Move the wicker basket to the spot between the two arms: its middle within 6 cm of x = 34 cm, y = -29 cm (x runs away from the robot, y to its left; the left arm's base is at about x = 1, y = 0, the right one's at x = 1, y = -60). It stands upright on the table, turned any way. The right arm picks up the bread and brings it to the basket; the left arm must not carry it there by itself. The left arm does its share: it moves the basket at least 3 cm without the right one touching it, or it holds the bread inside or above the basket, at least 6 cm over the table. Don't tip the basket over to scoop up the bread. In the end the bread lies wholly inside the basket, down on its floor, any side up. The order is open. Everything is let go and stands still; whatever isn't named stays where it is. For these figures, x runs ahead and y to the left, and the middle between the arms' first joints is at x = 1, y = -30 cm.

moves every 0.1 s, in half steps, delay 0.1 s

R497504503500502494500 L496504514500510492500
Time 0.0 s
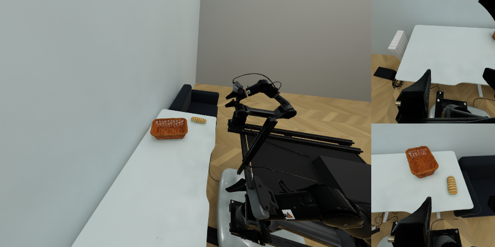C542 R567618432428565524529497596100 L530616274422562511513499599100

R492508507498506488500 L491508526499520484500
R487514512496508480500 L485512540496528472500
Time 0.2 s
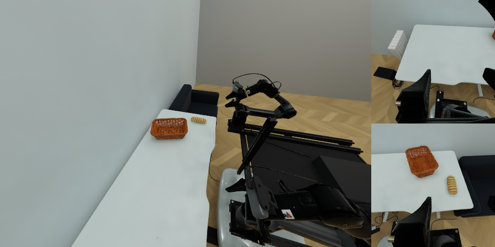C542 R567619432429566524530497595100 L530617275424563512515499599100

R484516515496510474500 L482512550494530466500
R481516518496510472500 L478512557493526462500
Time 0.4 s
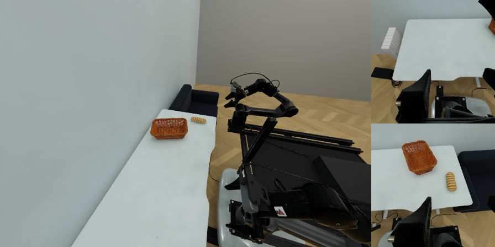C542 R567620433434571525532496595100 L529619278431570517524500597100

R477516522496510472500 L476512560493524462500
R475516520494508475500 L474512566490520461493
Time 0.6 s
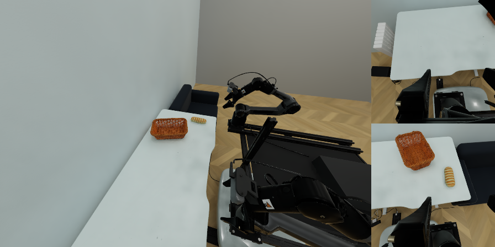C542 R565623435442577526535495594100 L528620282441578519531500595100

R473516523494508473500 L472514573488520460493
R474516525492508475500 L470516578486514462493
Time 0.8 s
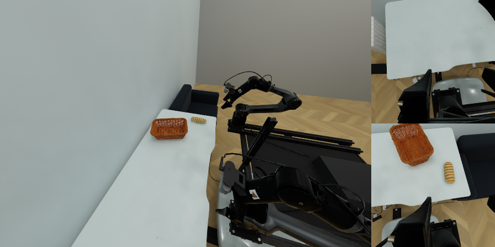C542 R564625436449583524535494593100 L526622287452586520538500593095

R475514527493508477500 L466518579486508467500
R477512520495504483500 L469516570490506474500
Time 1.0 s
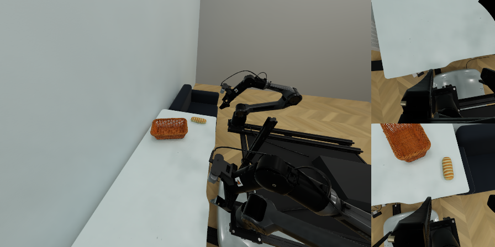C542 R562626438457587524539493592100 L523623293463592517541500591091

R476512518495502485500 L470516572491502478500
R477512520495502485500 L469518576494500479500
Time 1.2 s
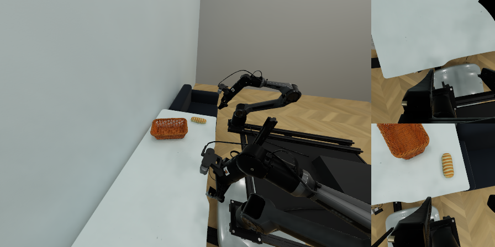C542 R560628439463590522539494592100 L521625298471595513543501590090

R476514524495502485500 L468520585494498479500
R481510520496502489500 L476516566498498486500
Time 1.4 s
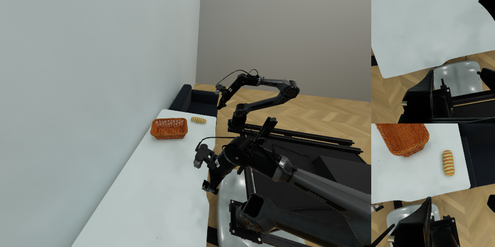C542 R559629440467592520539494592100 L518626304477597510544501590090

R477514522496502489500 L476516566498496488493
R473518523494502487500 L474518573501494489493
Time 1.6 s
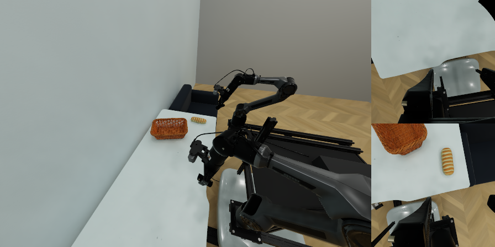C542 R558631442471594519540493591100 L516628309481598508544501590088

R468522526493502485500 L469520583501492489500
R475516522495500489500 L476516566501494491500
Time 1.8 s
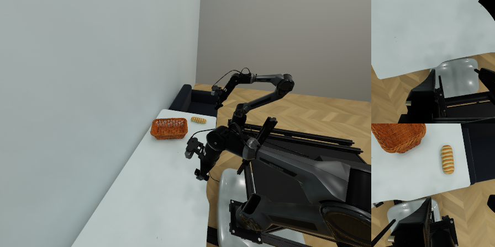C542 R556633443476595518540493591100 L513630315484599507543501590084

R472518523495500491500 L476518566502492493495
R467524529493500492500 L474520573505490494495
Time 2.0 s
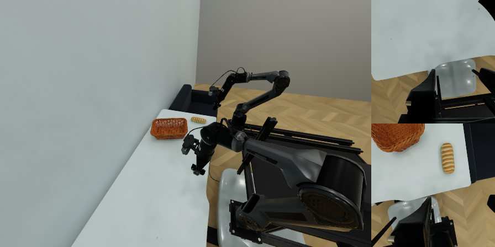C542 R554635445480597516540494591100 L511631320486599506541500591082

R462530533493500490500 L471522584506488494500
R468522526496498493500 L479516567505490496500
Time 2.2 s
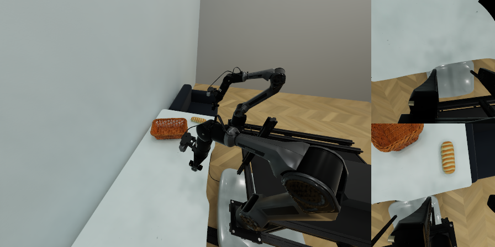C542 R551637447483598513540495591100 L509633325488599506539499592079

R468522526496498493500 L477516568507490496500
R467524529496498495500 L474520573507490496500
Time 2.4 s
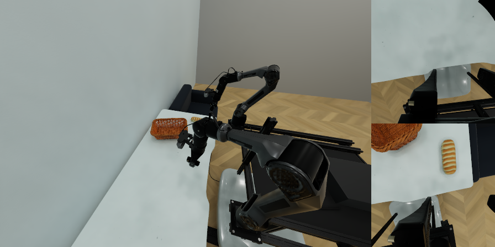C542 R549640449487598511540495592100 L507634330488599507537498593079

R462530534494498495500 L469522583510488497500
R471524528 L478518565508490498500
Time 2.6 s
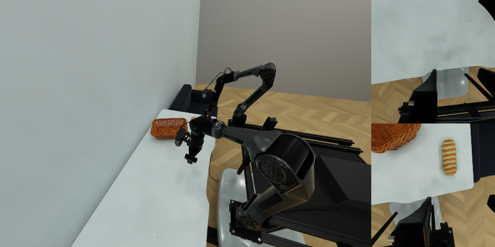C542 R547642451489599509540496592100 L504636336489599508535496594079

R471524528497498497500 L479518567508488498493
R467526529 L477520574510488497493
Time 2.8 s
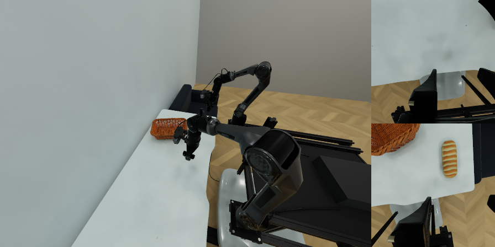C542 R544644453490599508539497592100 L502638341489599509533495594077

R462532533497498497500 L471522584512486498500
R470524526 L479518567510488499500
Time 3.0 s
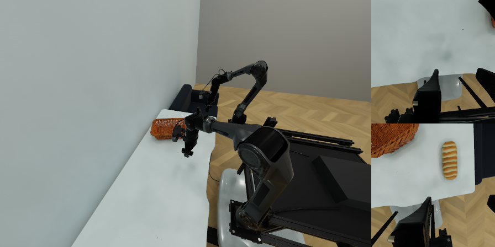C542 R542647455491599507539497592100 L499639347489599511530493595073

R471526528498496501500 L479516567510488499500
R469530528 L474518573512488498500
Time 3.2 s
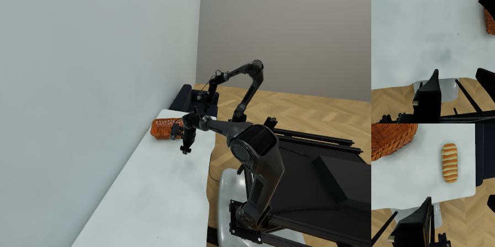C542 R540649456492600506538498592100 L497641352489599513527491596073

R466536531498496501500 L471522584514486498500
R472528525 L479518567512488498500
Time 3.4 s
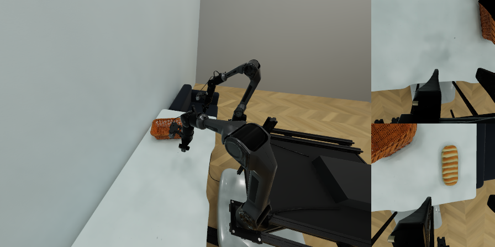C542 R537652458492600505537498593100 L494643357488598515524488596073

R472528525500496500500 L479518567512488498493
R471532528 L477518574515486500493
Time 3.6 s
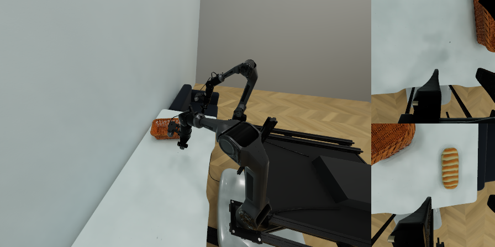C542 R535655460493600504537499593100 L492645363488598517521486597071

R468538531500496500500 L471522584516484499500
R474530525 L481518567513488500500
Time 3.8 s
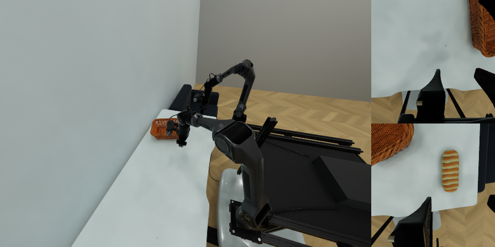C542 R533658462493600504536499593100 L490646368487597520518482597066

R476532524501496502500 L479520567513488500500
R476538524501496502500 L476522572515486500500
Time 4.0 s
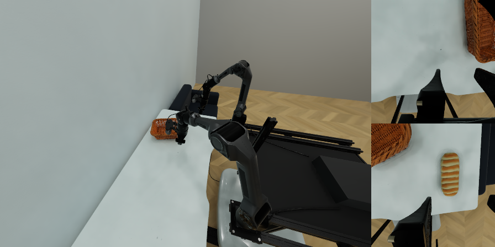C542 R531661463493600503535499594100 L488648373486596522515480597066

R473544527498494501500 L471524584518484499500
R477534522 L480520565514488498500
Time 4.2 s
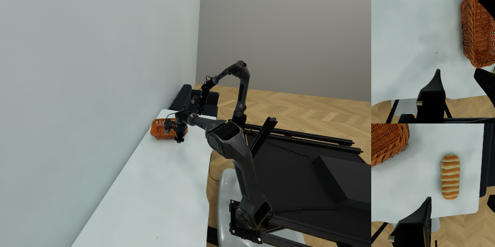C542 R529664465493600503534500594100 L485650379485596525511476597066

R484532517 L482522564514488498500
R488534514500496500500 L479528569516486499500
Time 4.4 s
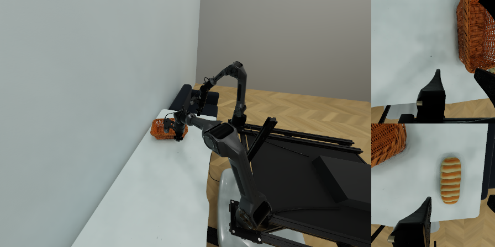C542 R527667466493600502533500594100 L483653384484595528508473596066

R488536514 L477530574518486499500
R489530512 L481528562516488499500
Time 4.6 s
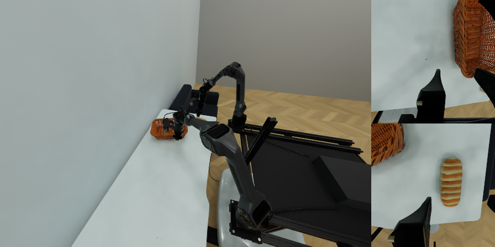C542 R527670467494600502532501595100 L481655389483594531505470595066

R493516511 L486526550512490498500
R496506507 L490524543510490497500
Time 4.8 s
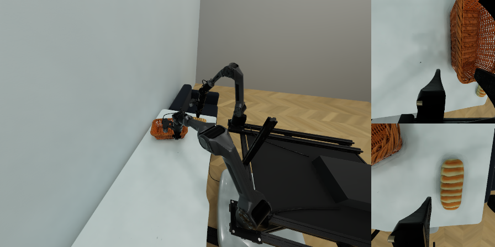C542 R526673467494600501532501595100 L479658393482593533502467594066

R496500507 L492522536510492497500
R497500505 L495520531508492498500
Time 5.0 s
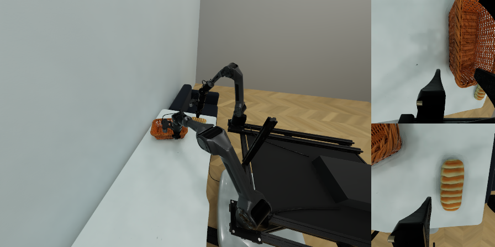C542 R526673467494600502531500595100 L478660396481592534500465594066

R497500505 L497514526508494498500
R497500505 L497510524508494498500
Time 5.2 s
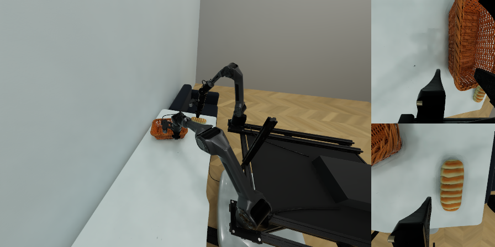C542 R526673467494600502531500595100 L477662397481592535498464593066

R499500504 L499508523506496498500
R499500504 L499510523506496498500
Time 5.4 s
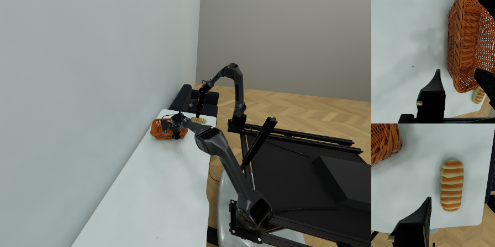C542 R526673468494600502531500595100 L476664398481591536497463593066

L498510521506496498500
L501508516506496498500
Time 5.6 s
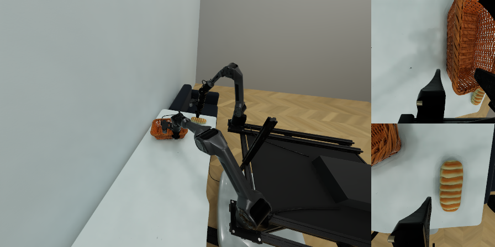C542 R526673468493600502531500595100 L476664400481591537496462592066

L502504514
L504498511
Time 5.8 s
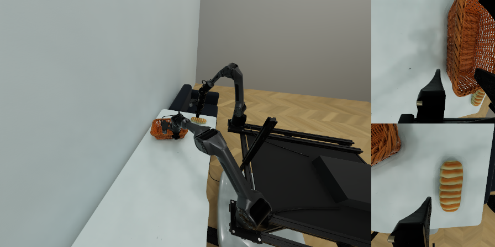C542 R526673468493600502531500595100 L476666400481591537495462592066

L504498511
L504498511
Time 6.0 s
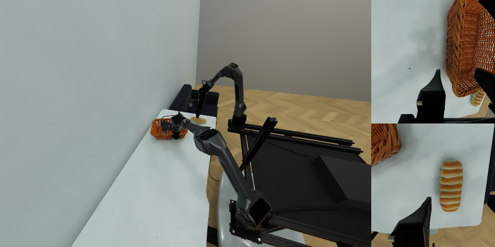C542 R526673468493600502531500595100 L476666400481591537495461592066

L505498509
L504498507
L504498505
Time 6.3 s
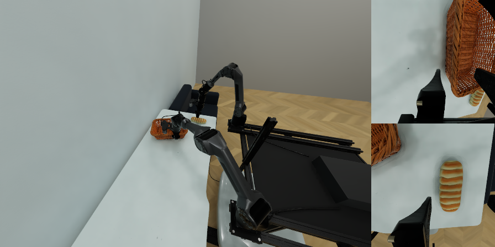C542 R526673468493600502531500595100 L476665401481591538495460592066

hold
hold
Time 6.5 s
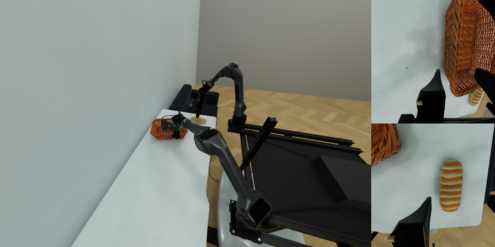C542 R526673468493600502531500595100 L476665402481590538494460591066

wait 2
R501526504 L500518515502498501500
R502550508 L503538530503498503500
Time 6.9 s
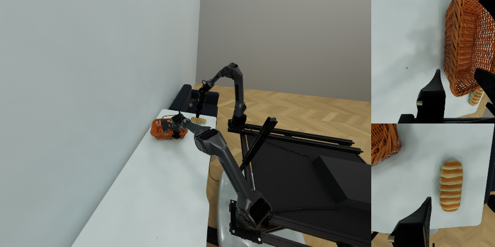C542 R526673468493600502531500595100 L476666402481590539494460591066

R503574510 L501558544506496505491
R504584507 L498570547506496505491
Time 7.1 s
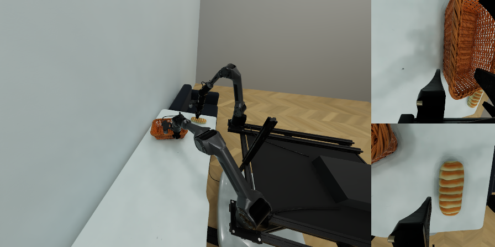C542 R525678469493600502531500595100 L476669405480589540493458591064

R505572503 L492560536504498505495
R504562501 L485550527501498504492
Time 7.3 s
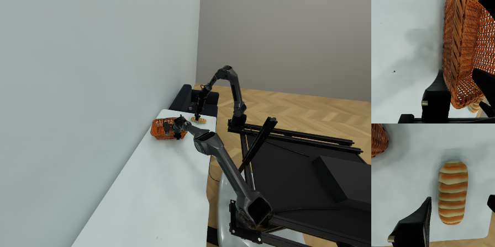C542 R525685470493600502531500595100 L477675409479589541492457590058

R504556499 L482542524501500504493
R503538497499500498460 L487526512499500502460
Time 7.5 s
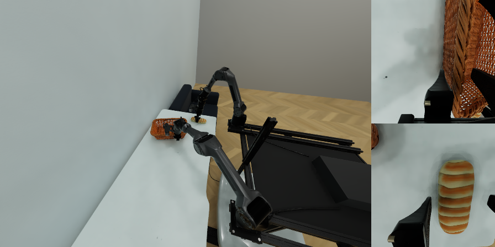C542 R525690470493600502531500595100 L476679412478588543492455589052

R501518498500500500460 L496516499496502501460
R498504501500500500460 L498508492496502501464
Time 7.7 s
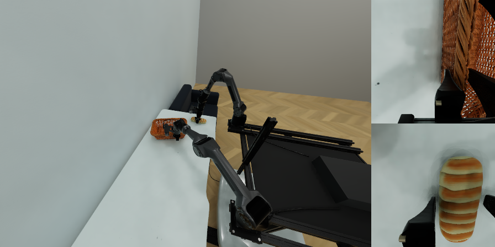C542 R526693470494600502532501595076 L475682413478588543492454589026

R498500501500498500460 L496500495497502503484
R500500500500498500460 L496498495499500502487
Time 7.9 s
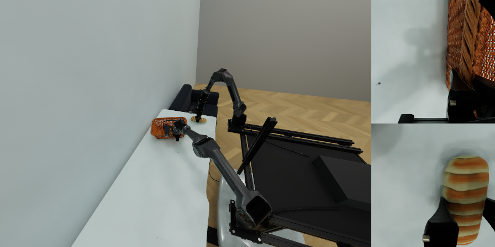C542 R526693470494600502532500595055 L475682413478588542492455589013

R499500498500498500460 L497498497499500502487
R499498498500500500460 L497498497499500502487
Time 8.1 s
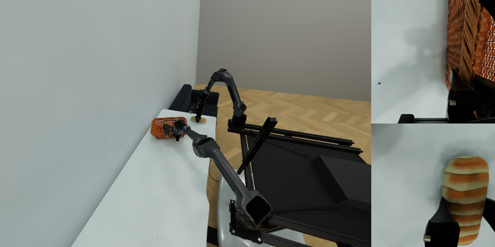C542 R526693470493600502531500595054 L475682413478588542492455589013

R501498498500500500460 L497498497
R501476498 L497488497
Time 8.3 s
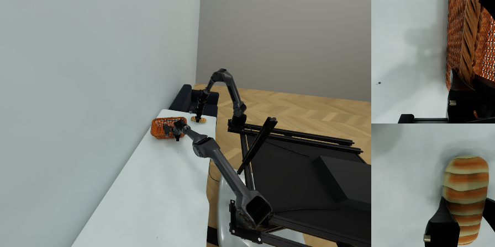C542 R526693470493600502531500595054 L475682412478588542491455589013

R501456498 L498480499
R501456498 L498480501
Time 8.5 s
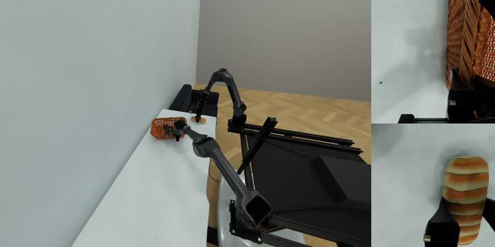C542 R525692471492600502531500595054 L475682412478588542492456589013

R506458494 L496476501
R508464493 L497470503
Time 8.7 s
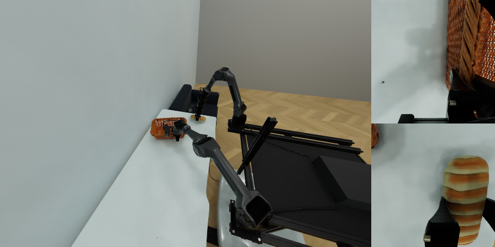C542 R524688471492600503531500595054 L475682411478589541492457590013

R506464494 L497468505
R507468496 L496466507
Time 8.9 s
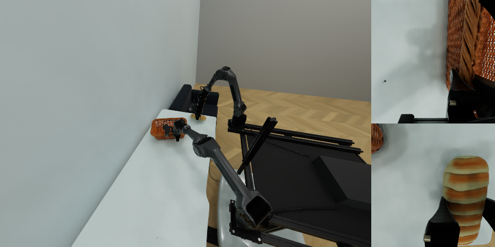C542 R525686471492600503531500595054 L475682411478589540492458590013

R507472496 L495464510
R505474496 L495464510
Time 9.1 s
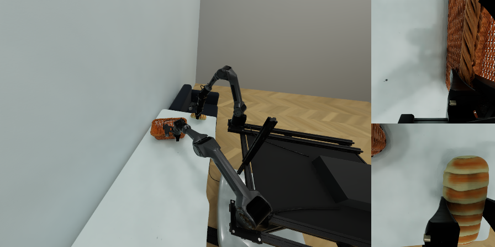C542 R525683471492600502531500595054 L476682411478589539492458590013

R506476498 L495462512
R504476499 L493460512507500502490
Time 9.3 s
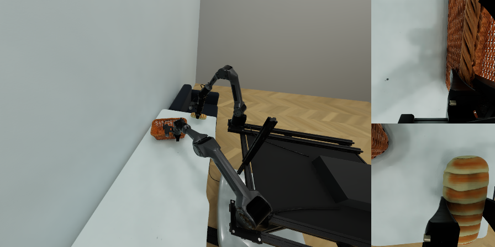C542 R525682470492600502531500595054 L476681410479590539492459591013

R504476499 L493460512507500502490
R502480499 L493462512507500502490
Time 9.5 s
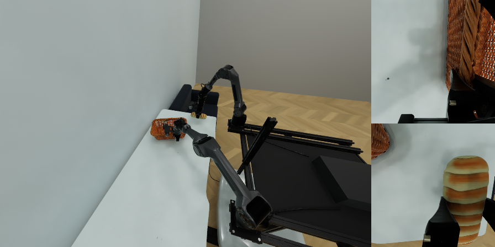C542 R525680470492600502531501595054 L476681410479590539492459591013

R502486499 L494464514507500504490
R501490502 L492464515507500504490
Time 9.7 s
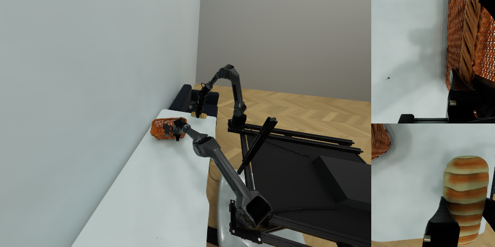C542 R525680470493600502531501595054 L476681410479590538492459591013

R501492502 L492466515507500504490
R501492502 L494466514507500504490
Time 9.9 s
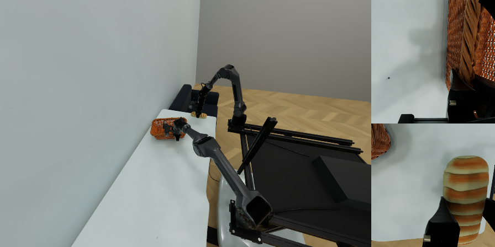C542 R525679470493600502531501595054 L476680410479590539492459591013

R502492501 L495474512507500502490
R500494500 L496482507
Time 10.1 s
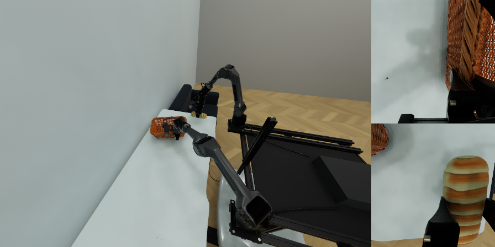C542 R525679470493600502531501595054 L475678411478589540492458590013

L500490506
L499496504
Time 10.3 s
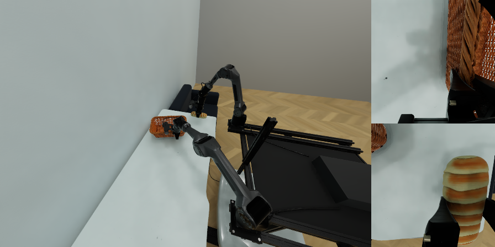C542 R525679470493600502531500595054 L475677412477589541492457590013

hold
hold
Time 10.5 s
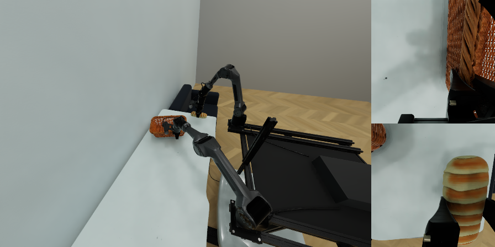C542 R525678470493600502531500595054 L475676412477588541492457590013

hold
hold
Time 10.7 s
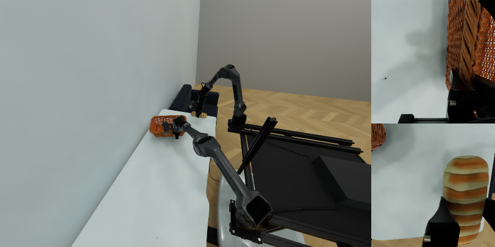C542 R525678470493600502531500595054 L475676412477588541493456590013

hold
hold
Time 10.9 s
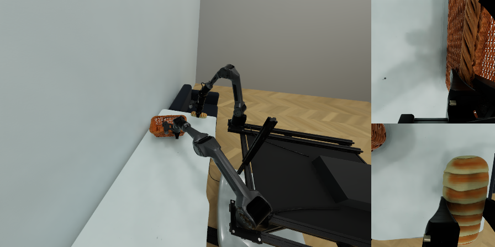C542 R525678470493600502531500595054 L475676412477588541493456590013

hold
L508502472498506501490
L517502447498510501490
L521502425500516500490
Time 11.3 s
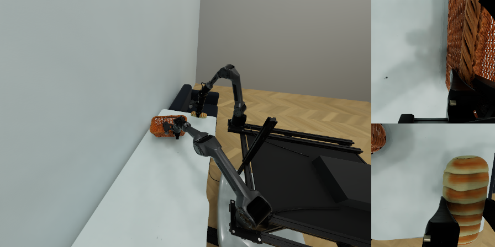C542 R525678470493600502531500595054 L476676410479589541494457590013

L519496419502518501490
L516494416502518501490
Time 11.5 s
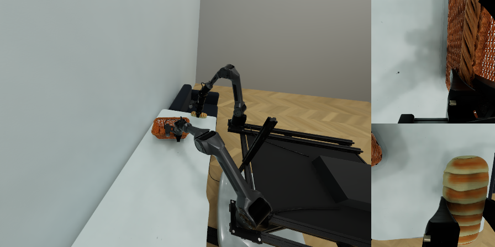C542 R525678470493600502531500595054 L479676404481589542499457590013

R496496487 L517496413502518501490
R491492471 L519498413501518502490
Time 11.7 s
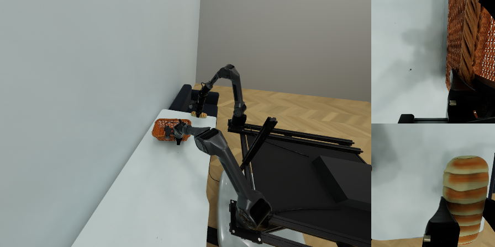C542 R525678470493600502531500595054 L481676397484588544504456590013

R490488459500502500490 L521500412500518500490
R495494464 L518500436500514500490
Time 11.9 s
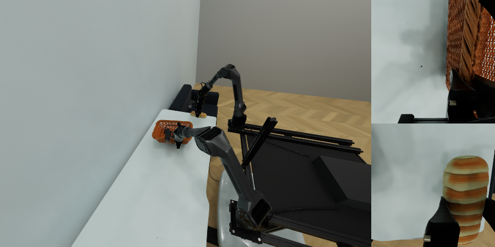C542 R524677469492600503532500595054 L482675390486588545509456589013

R496494453 L520500435500514500490
R493490442497502497490 L524500428500516500490
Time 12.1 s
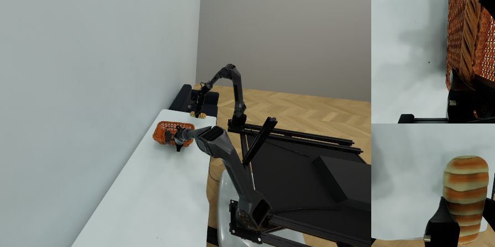C542 R522676466492600503532500595054 L484675385488588546513455588013

R489486430 L528502414499518498490
R494490445 L521504433499514498490
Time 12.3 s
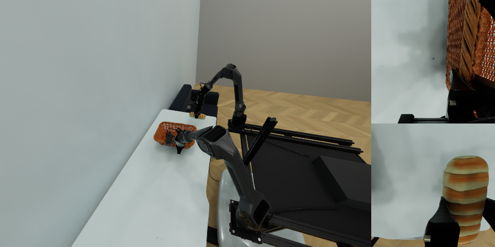C542 R521675461492600503533500595054 L486674380490587547518455587013

R496490445499504496490 L521504431499514496490
R492490440 L525504425499516496490
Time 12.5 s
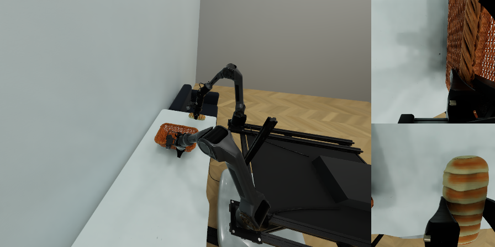C542 R520673457492600502533500594054 L487674374492587548521454586013

R490486432 L534504414499520496490
R494490447 L531506432499516496490
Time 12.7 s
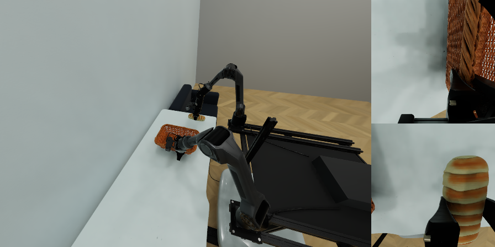C542 R518672452493600503534500594054 L488673368493587549525454585013

R496490447499502498490 L533506431498516494490
R493490442499504498490 L535504424500518494490
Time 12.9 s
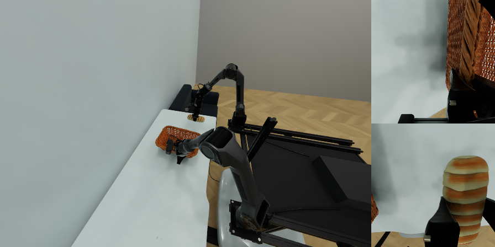C542 R517671447493600503534500594054 L489673363494587549529455584013

R490486432 L543504416500522492490
R495490449 L539506436500518492490
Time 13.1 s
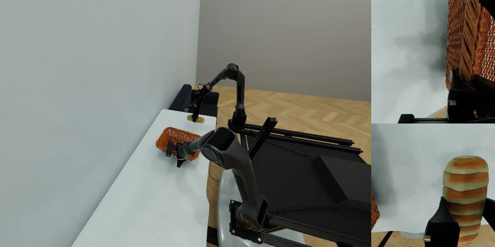C542 R515669443492600503535500594054 L491673357495587549533455583013

R489488445 L540516446501512489490
R483486436499502498490 L541524448501510489490
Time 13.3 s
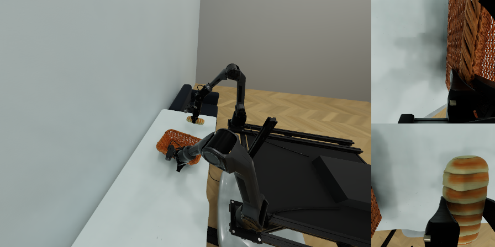C542 R515668438493600503535500594054 L491673351496587548537456582013

R480484433 L541528450501510489490
R478484427500504500490 L536528466503508489490
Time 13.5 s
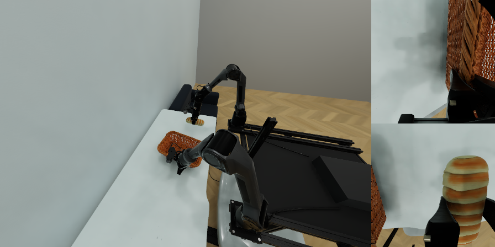C542 R513667433494600503536500593054 L493675347498588548539456581013

R477486425 L530528482503504489490
R481488431500504500490 L529530491503502489490
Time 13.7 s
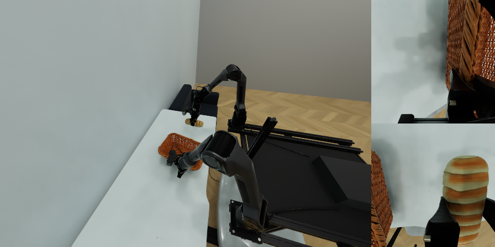C542 R511666427493600503537500593054 L493676345498587549540456581013

R480492429499504498490 L531526493500502487537
R481496424501504496490 L529518493500502487537
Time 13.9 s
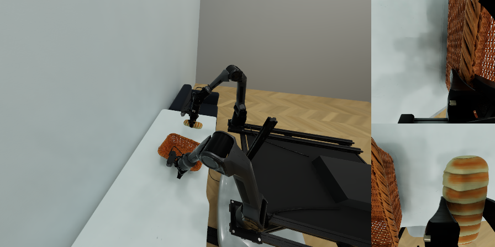C542 R508664421492600503537500593054 L493678344498587549540456580017

R482500428501504496490 L529514493500502487528
R482504426 L529514493500502487508
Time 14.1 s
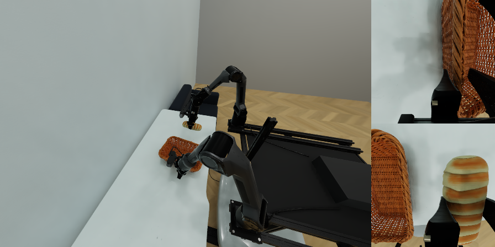C542 R506663414492600503538500592054 L493678344498587549540456580045

R481506424501504496490 L529512493500502487500
R485508429 L529512493500502487500
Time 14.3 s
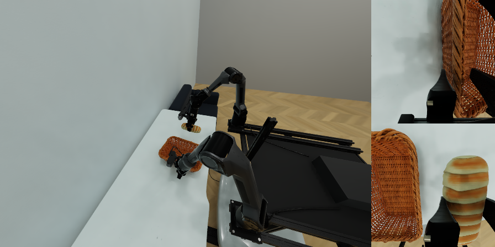C542 R504662408492600503539500592054 L493678344498587549540456580049

R484508427501504498490 L528500487500502487500
R482510426 L522486483500500492500
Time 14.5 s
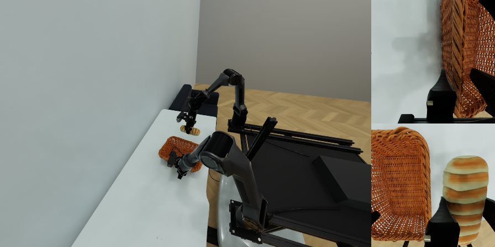C542 R502662402492600503540500592054 L495678344500587550540455580049

R483512430 L511476482
R482512428501504496490 L506454471
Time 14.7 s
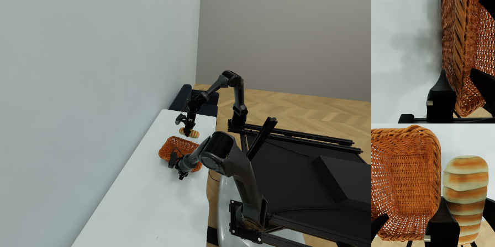C542 R500663396492600503541501591054 L497678343502587549539454580049

R482514426503504495490 L505440461
R485512431503504495490 L506438458
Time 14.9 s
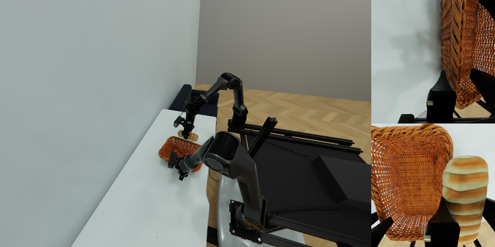C542 R498663389492600503542500591054 L497674341502587550538454580049

R485512429 L514440452499498498500
R484512427501504498490 L523442445499494498500
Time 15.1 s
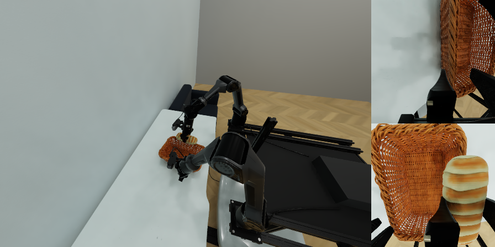C542 R496663383493600503542500591054 L497669337501587550539454580049

R483514432 L524448442499492498500
R485514436 L529454439499492498500
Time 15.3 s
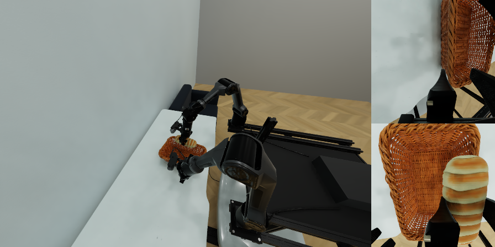C542 R494664377493600503543500590054 L498664333501587550537454580049

R486512441 L536460434499492498500
R488512447503502497490 L537466436499492498500
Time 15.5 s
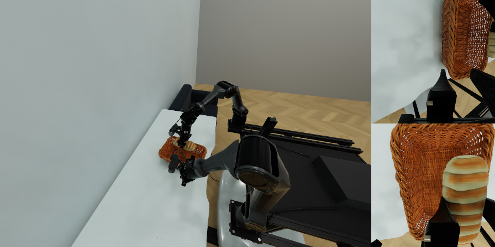C542 R492664371493600503544501590054 L500660328499587550535453581049

R496510468 L541468435499492498500
R502510487 L540472438499494498500
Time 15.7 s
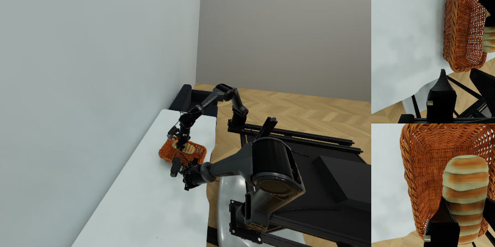C542 R491664367493600503544500590054 L503657323498587550532453582049

R504510501 L539476442499494498500
R503510503 L530482455
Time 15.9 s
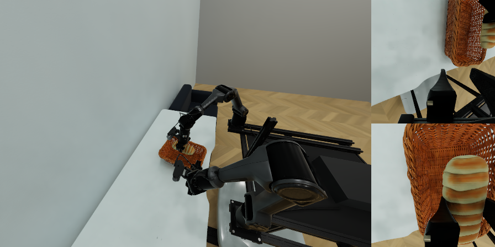C542 R491664366493600503545500589054 L506654317497587550530453583049

R503510503 L526486463499496498500
R503510503 L522488468
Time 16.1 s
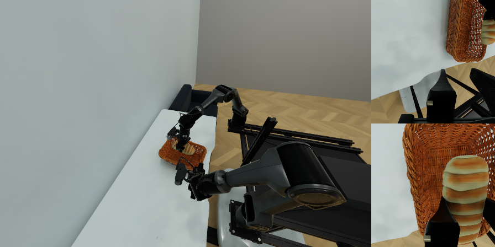C542 R491665366493600504545500589054 L508653314497586550529453583049

R502508501 L521490473
R502506501 L518492478498500501500
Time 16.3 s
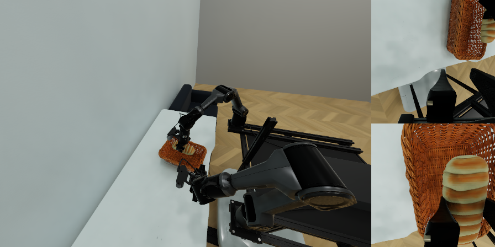C542 R491665366494600504545499589054 L510652311496586550527453584049

L515492481
L514494483498500501500
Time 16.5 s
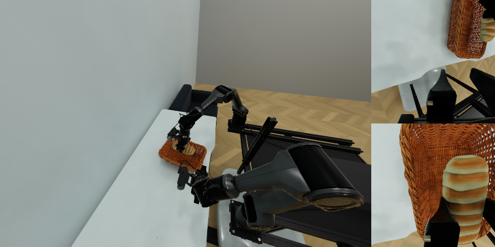C542 R491666366494600505545499589054 L511651310496586550527453584049

L514494483
L514494483
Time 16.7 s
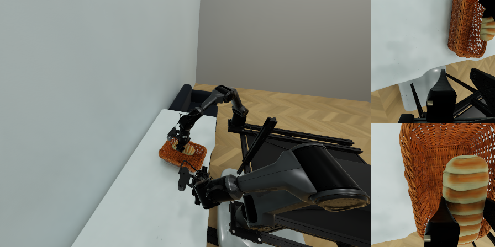C542 R491666366494600505545499589054 L511651309495587550527453584049

L512494486
L510498491
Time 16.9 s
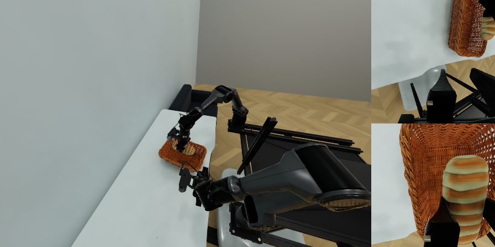C542 R491666366494600505545499589054 L512650307495587550526453584049

L508500493
L507500496
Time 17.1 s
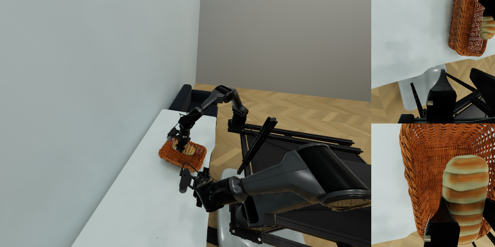C542 R491666366494600505545499589054 L512650307495587550526453584049

L505500496
L506500498
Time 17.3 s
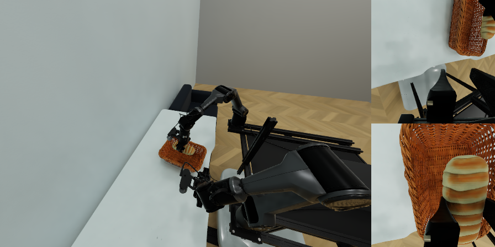C542 R491666366494600505545499590054 L513650307495587550526453584049

L506500498
L504500499
hold
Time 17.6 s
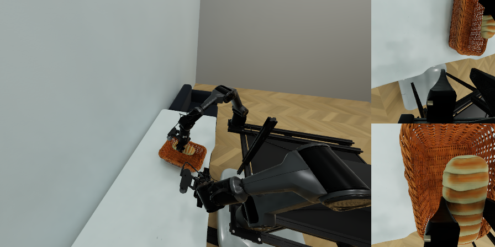C542 R491666366494600505545499590054 L513650307496587550527453584049

hold
hold
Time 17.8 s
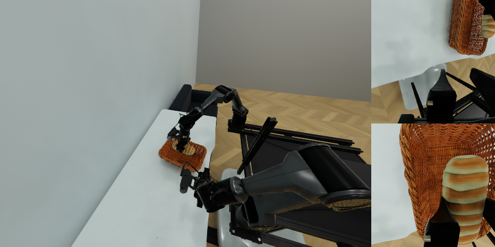C542 R492666366494600505545499590054 L513650307496587549527453584049

hold
R495522506500498500490
R488546510500496500490
R489570512500492500490
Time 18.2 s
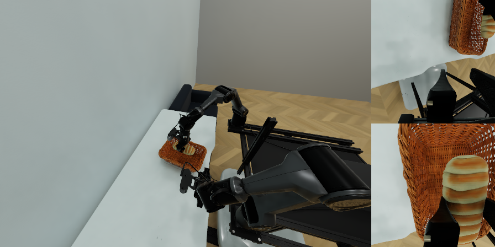C542 R492667366495600505544498590054 L513650306496587549527453584049

R488582508500490500490
R486578510498490501490
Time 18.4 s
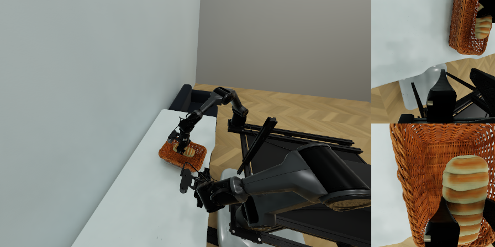C542 R492673366495600505543497590054 L513650306496587549527453584049

R488566508499492502490
R489554505499494502490
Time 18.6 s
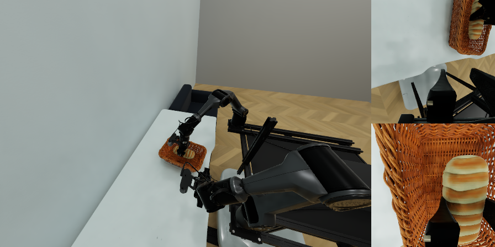C542 R492680367496600505540497591054 L513650306496587549527453584049

R490542503
R490534503
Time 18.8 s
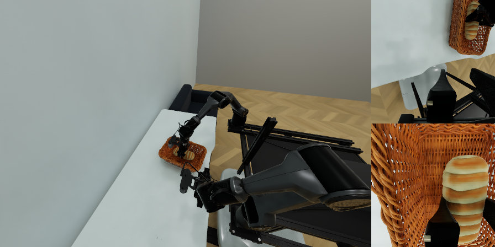C542 R492684367496600505539497592054 L513650306496587549527453584049

R491528505499496502490
R491518505
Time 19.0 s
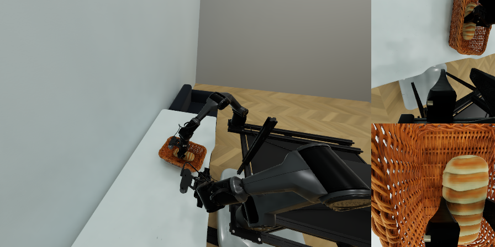C542 R492687367495600505539497592054 L513650306496587549527453584049

R491516505
R491516505
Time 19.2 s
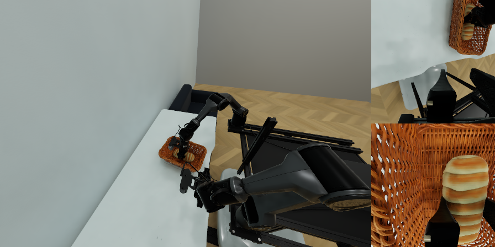C542 R492689367495600505538497592054 L513650306496587549527453584049

R491518505
R493518504
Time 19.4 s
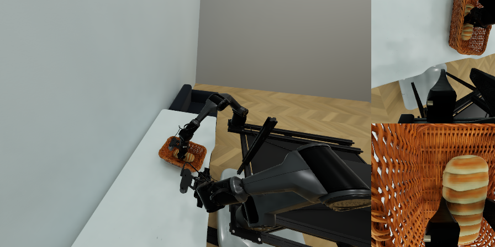C542 R492690367495600505538497592054 L513650306496587549527453584049

R491514505
R491510505499500502527
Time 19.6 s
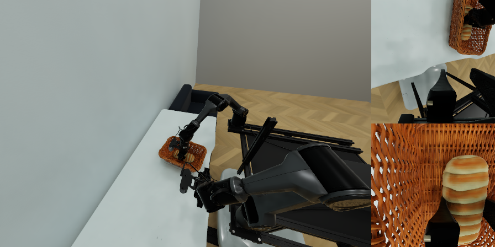C542 R492691367495600505538497593054 L513650306496587549527453584049

R491506505499500502527
R491506505499500502522
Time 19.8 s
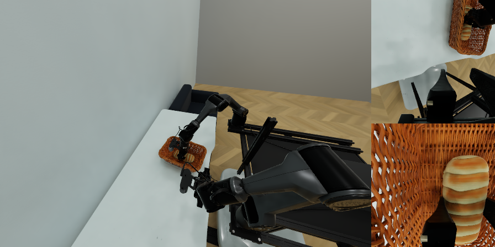C542 R492692367495600505538498593067 L513650306496587549527453584049

R494506506500500500505
R495504506
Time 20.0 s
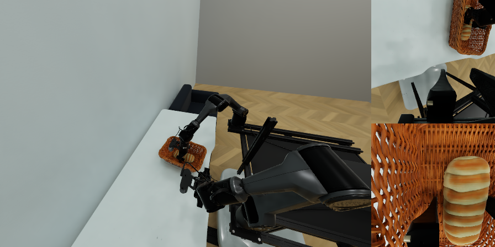C542 R491692367495600505537498593080 L513650306496587549527453584049

R495502506
R494500502
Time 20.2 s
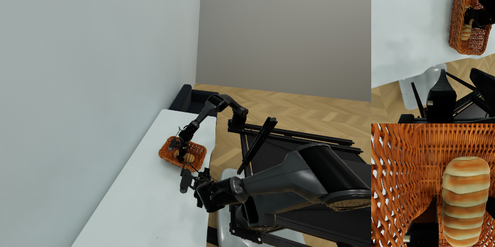C542 R491693368495600505538497593080 L513650306496587549527453584049

R496498499
R498498499
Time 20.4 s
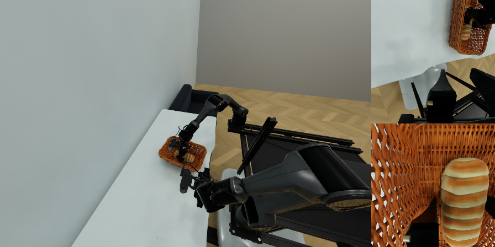C542 R491693368495600505538497593080 L513650306496587549527453584049

R497498497
hold
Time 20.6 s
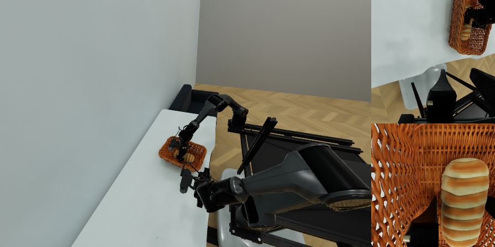C542 R491693368495600505538497593080 L513650306496587549527453584049

R499474498
R504452499
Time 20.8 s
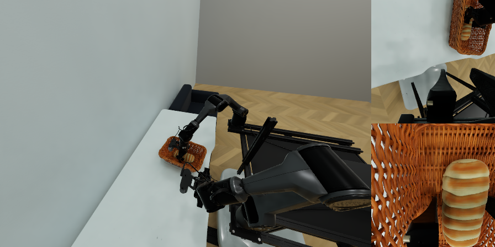C542 R491692368495600505537498593080 L513650306496587549527453584049

R510408497499500502500
R515374495
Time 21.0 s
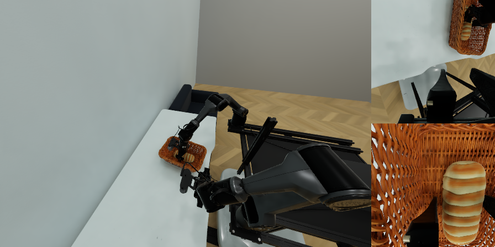C542 R490689368493600504537499593080 L513650306496587549527453584049

R530360501497500503500
R542358508495500504500
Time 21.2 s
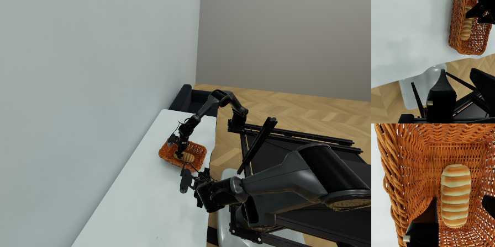C542 R489678368491600503538500593080 L513650306496587549527453584049

R566370517495498504500
R582380527495498506500
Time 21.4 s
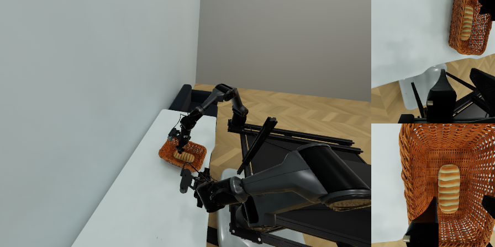C542 R492666369488599502538503593080 L513650306496587549527453584049

R590394533495498506500
R590406535
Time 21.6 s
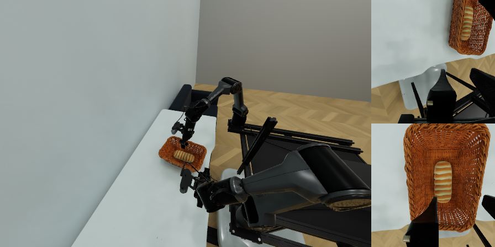C542 R497655371486599500537505593080 L513650306496587549527453584049

R563442522
R538474509
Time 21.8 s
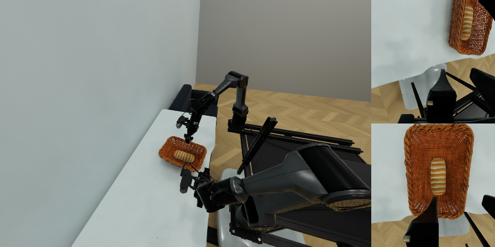C542 R503648374484599499536507593080 L513650306496587549527453584049

R521496502
R516500499
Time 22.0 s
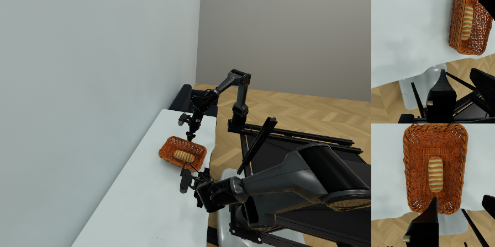C542 R505646375484599499536506593080 L513650306496587549527453584049

R514498498
R510498497
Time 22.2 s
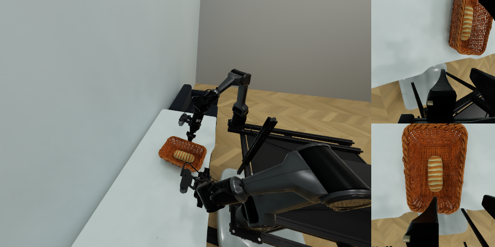C542 R506646375484599499536506593080 L513650306496587549527453584049

R508500498
R504500501
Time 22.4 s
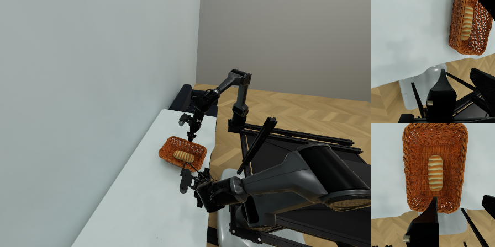C542 R506646375485599499536506593080 L513650306496587549527453584049

hold
hold
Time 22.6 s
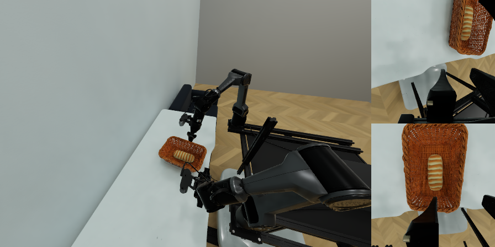C542 R507646375485599499536506593080 L513650306496587549527453584049

hold
hold
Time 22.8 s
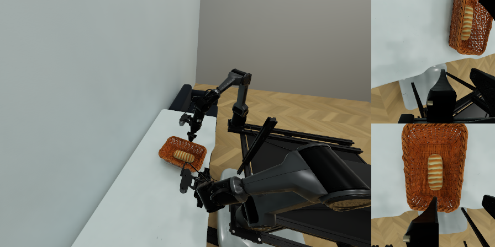C542 R507646375485599499536506593080 L513650306496587549527453584049

hold
hold
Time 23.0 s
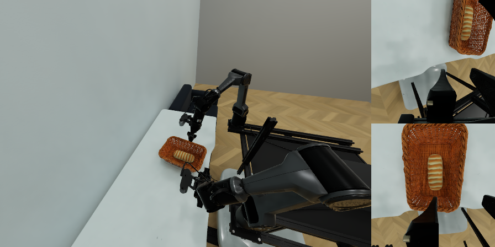C542 R507646375485599499536506593080 L513650306496587549527453584049

hold
hold
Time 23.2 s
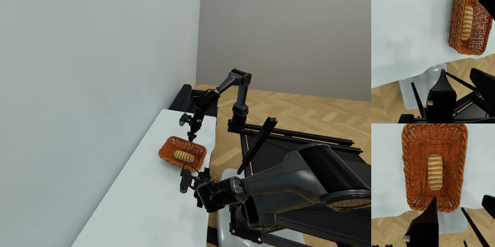C542 R507646375485599499536506593080 L513650306496587549527453584049

hold
hold
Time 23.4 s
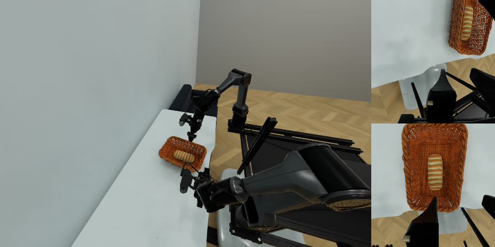C542 R507646375485599499536506593080 L513650306496587549527453584049

hold
hold
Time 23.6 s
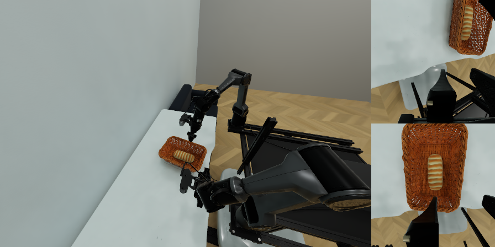C542 R507646375485599499536506593080 L513650306496587549527453584049

hold
hold
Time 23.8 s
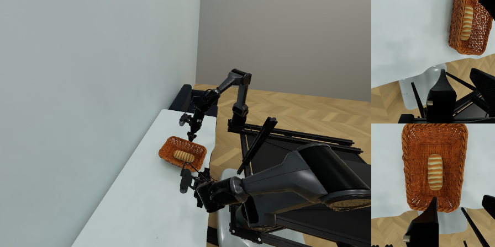C542 R507646375485599499536506593080 L513650306496587549527453584049

done
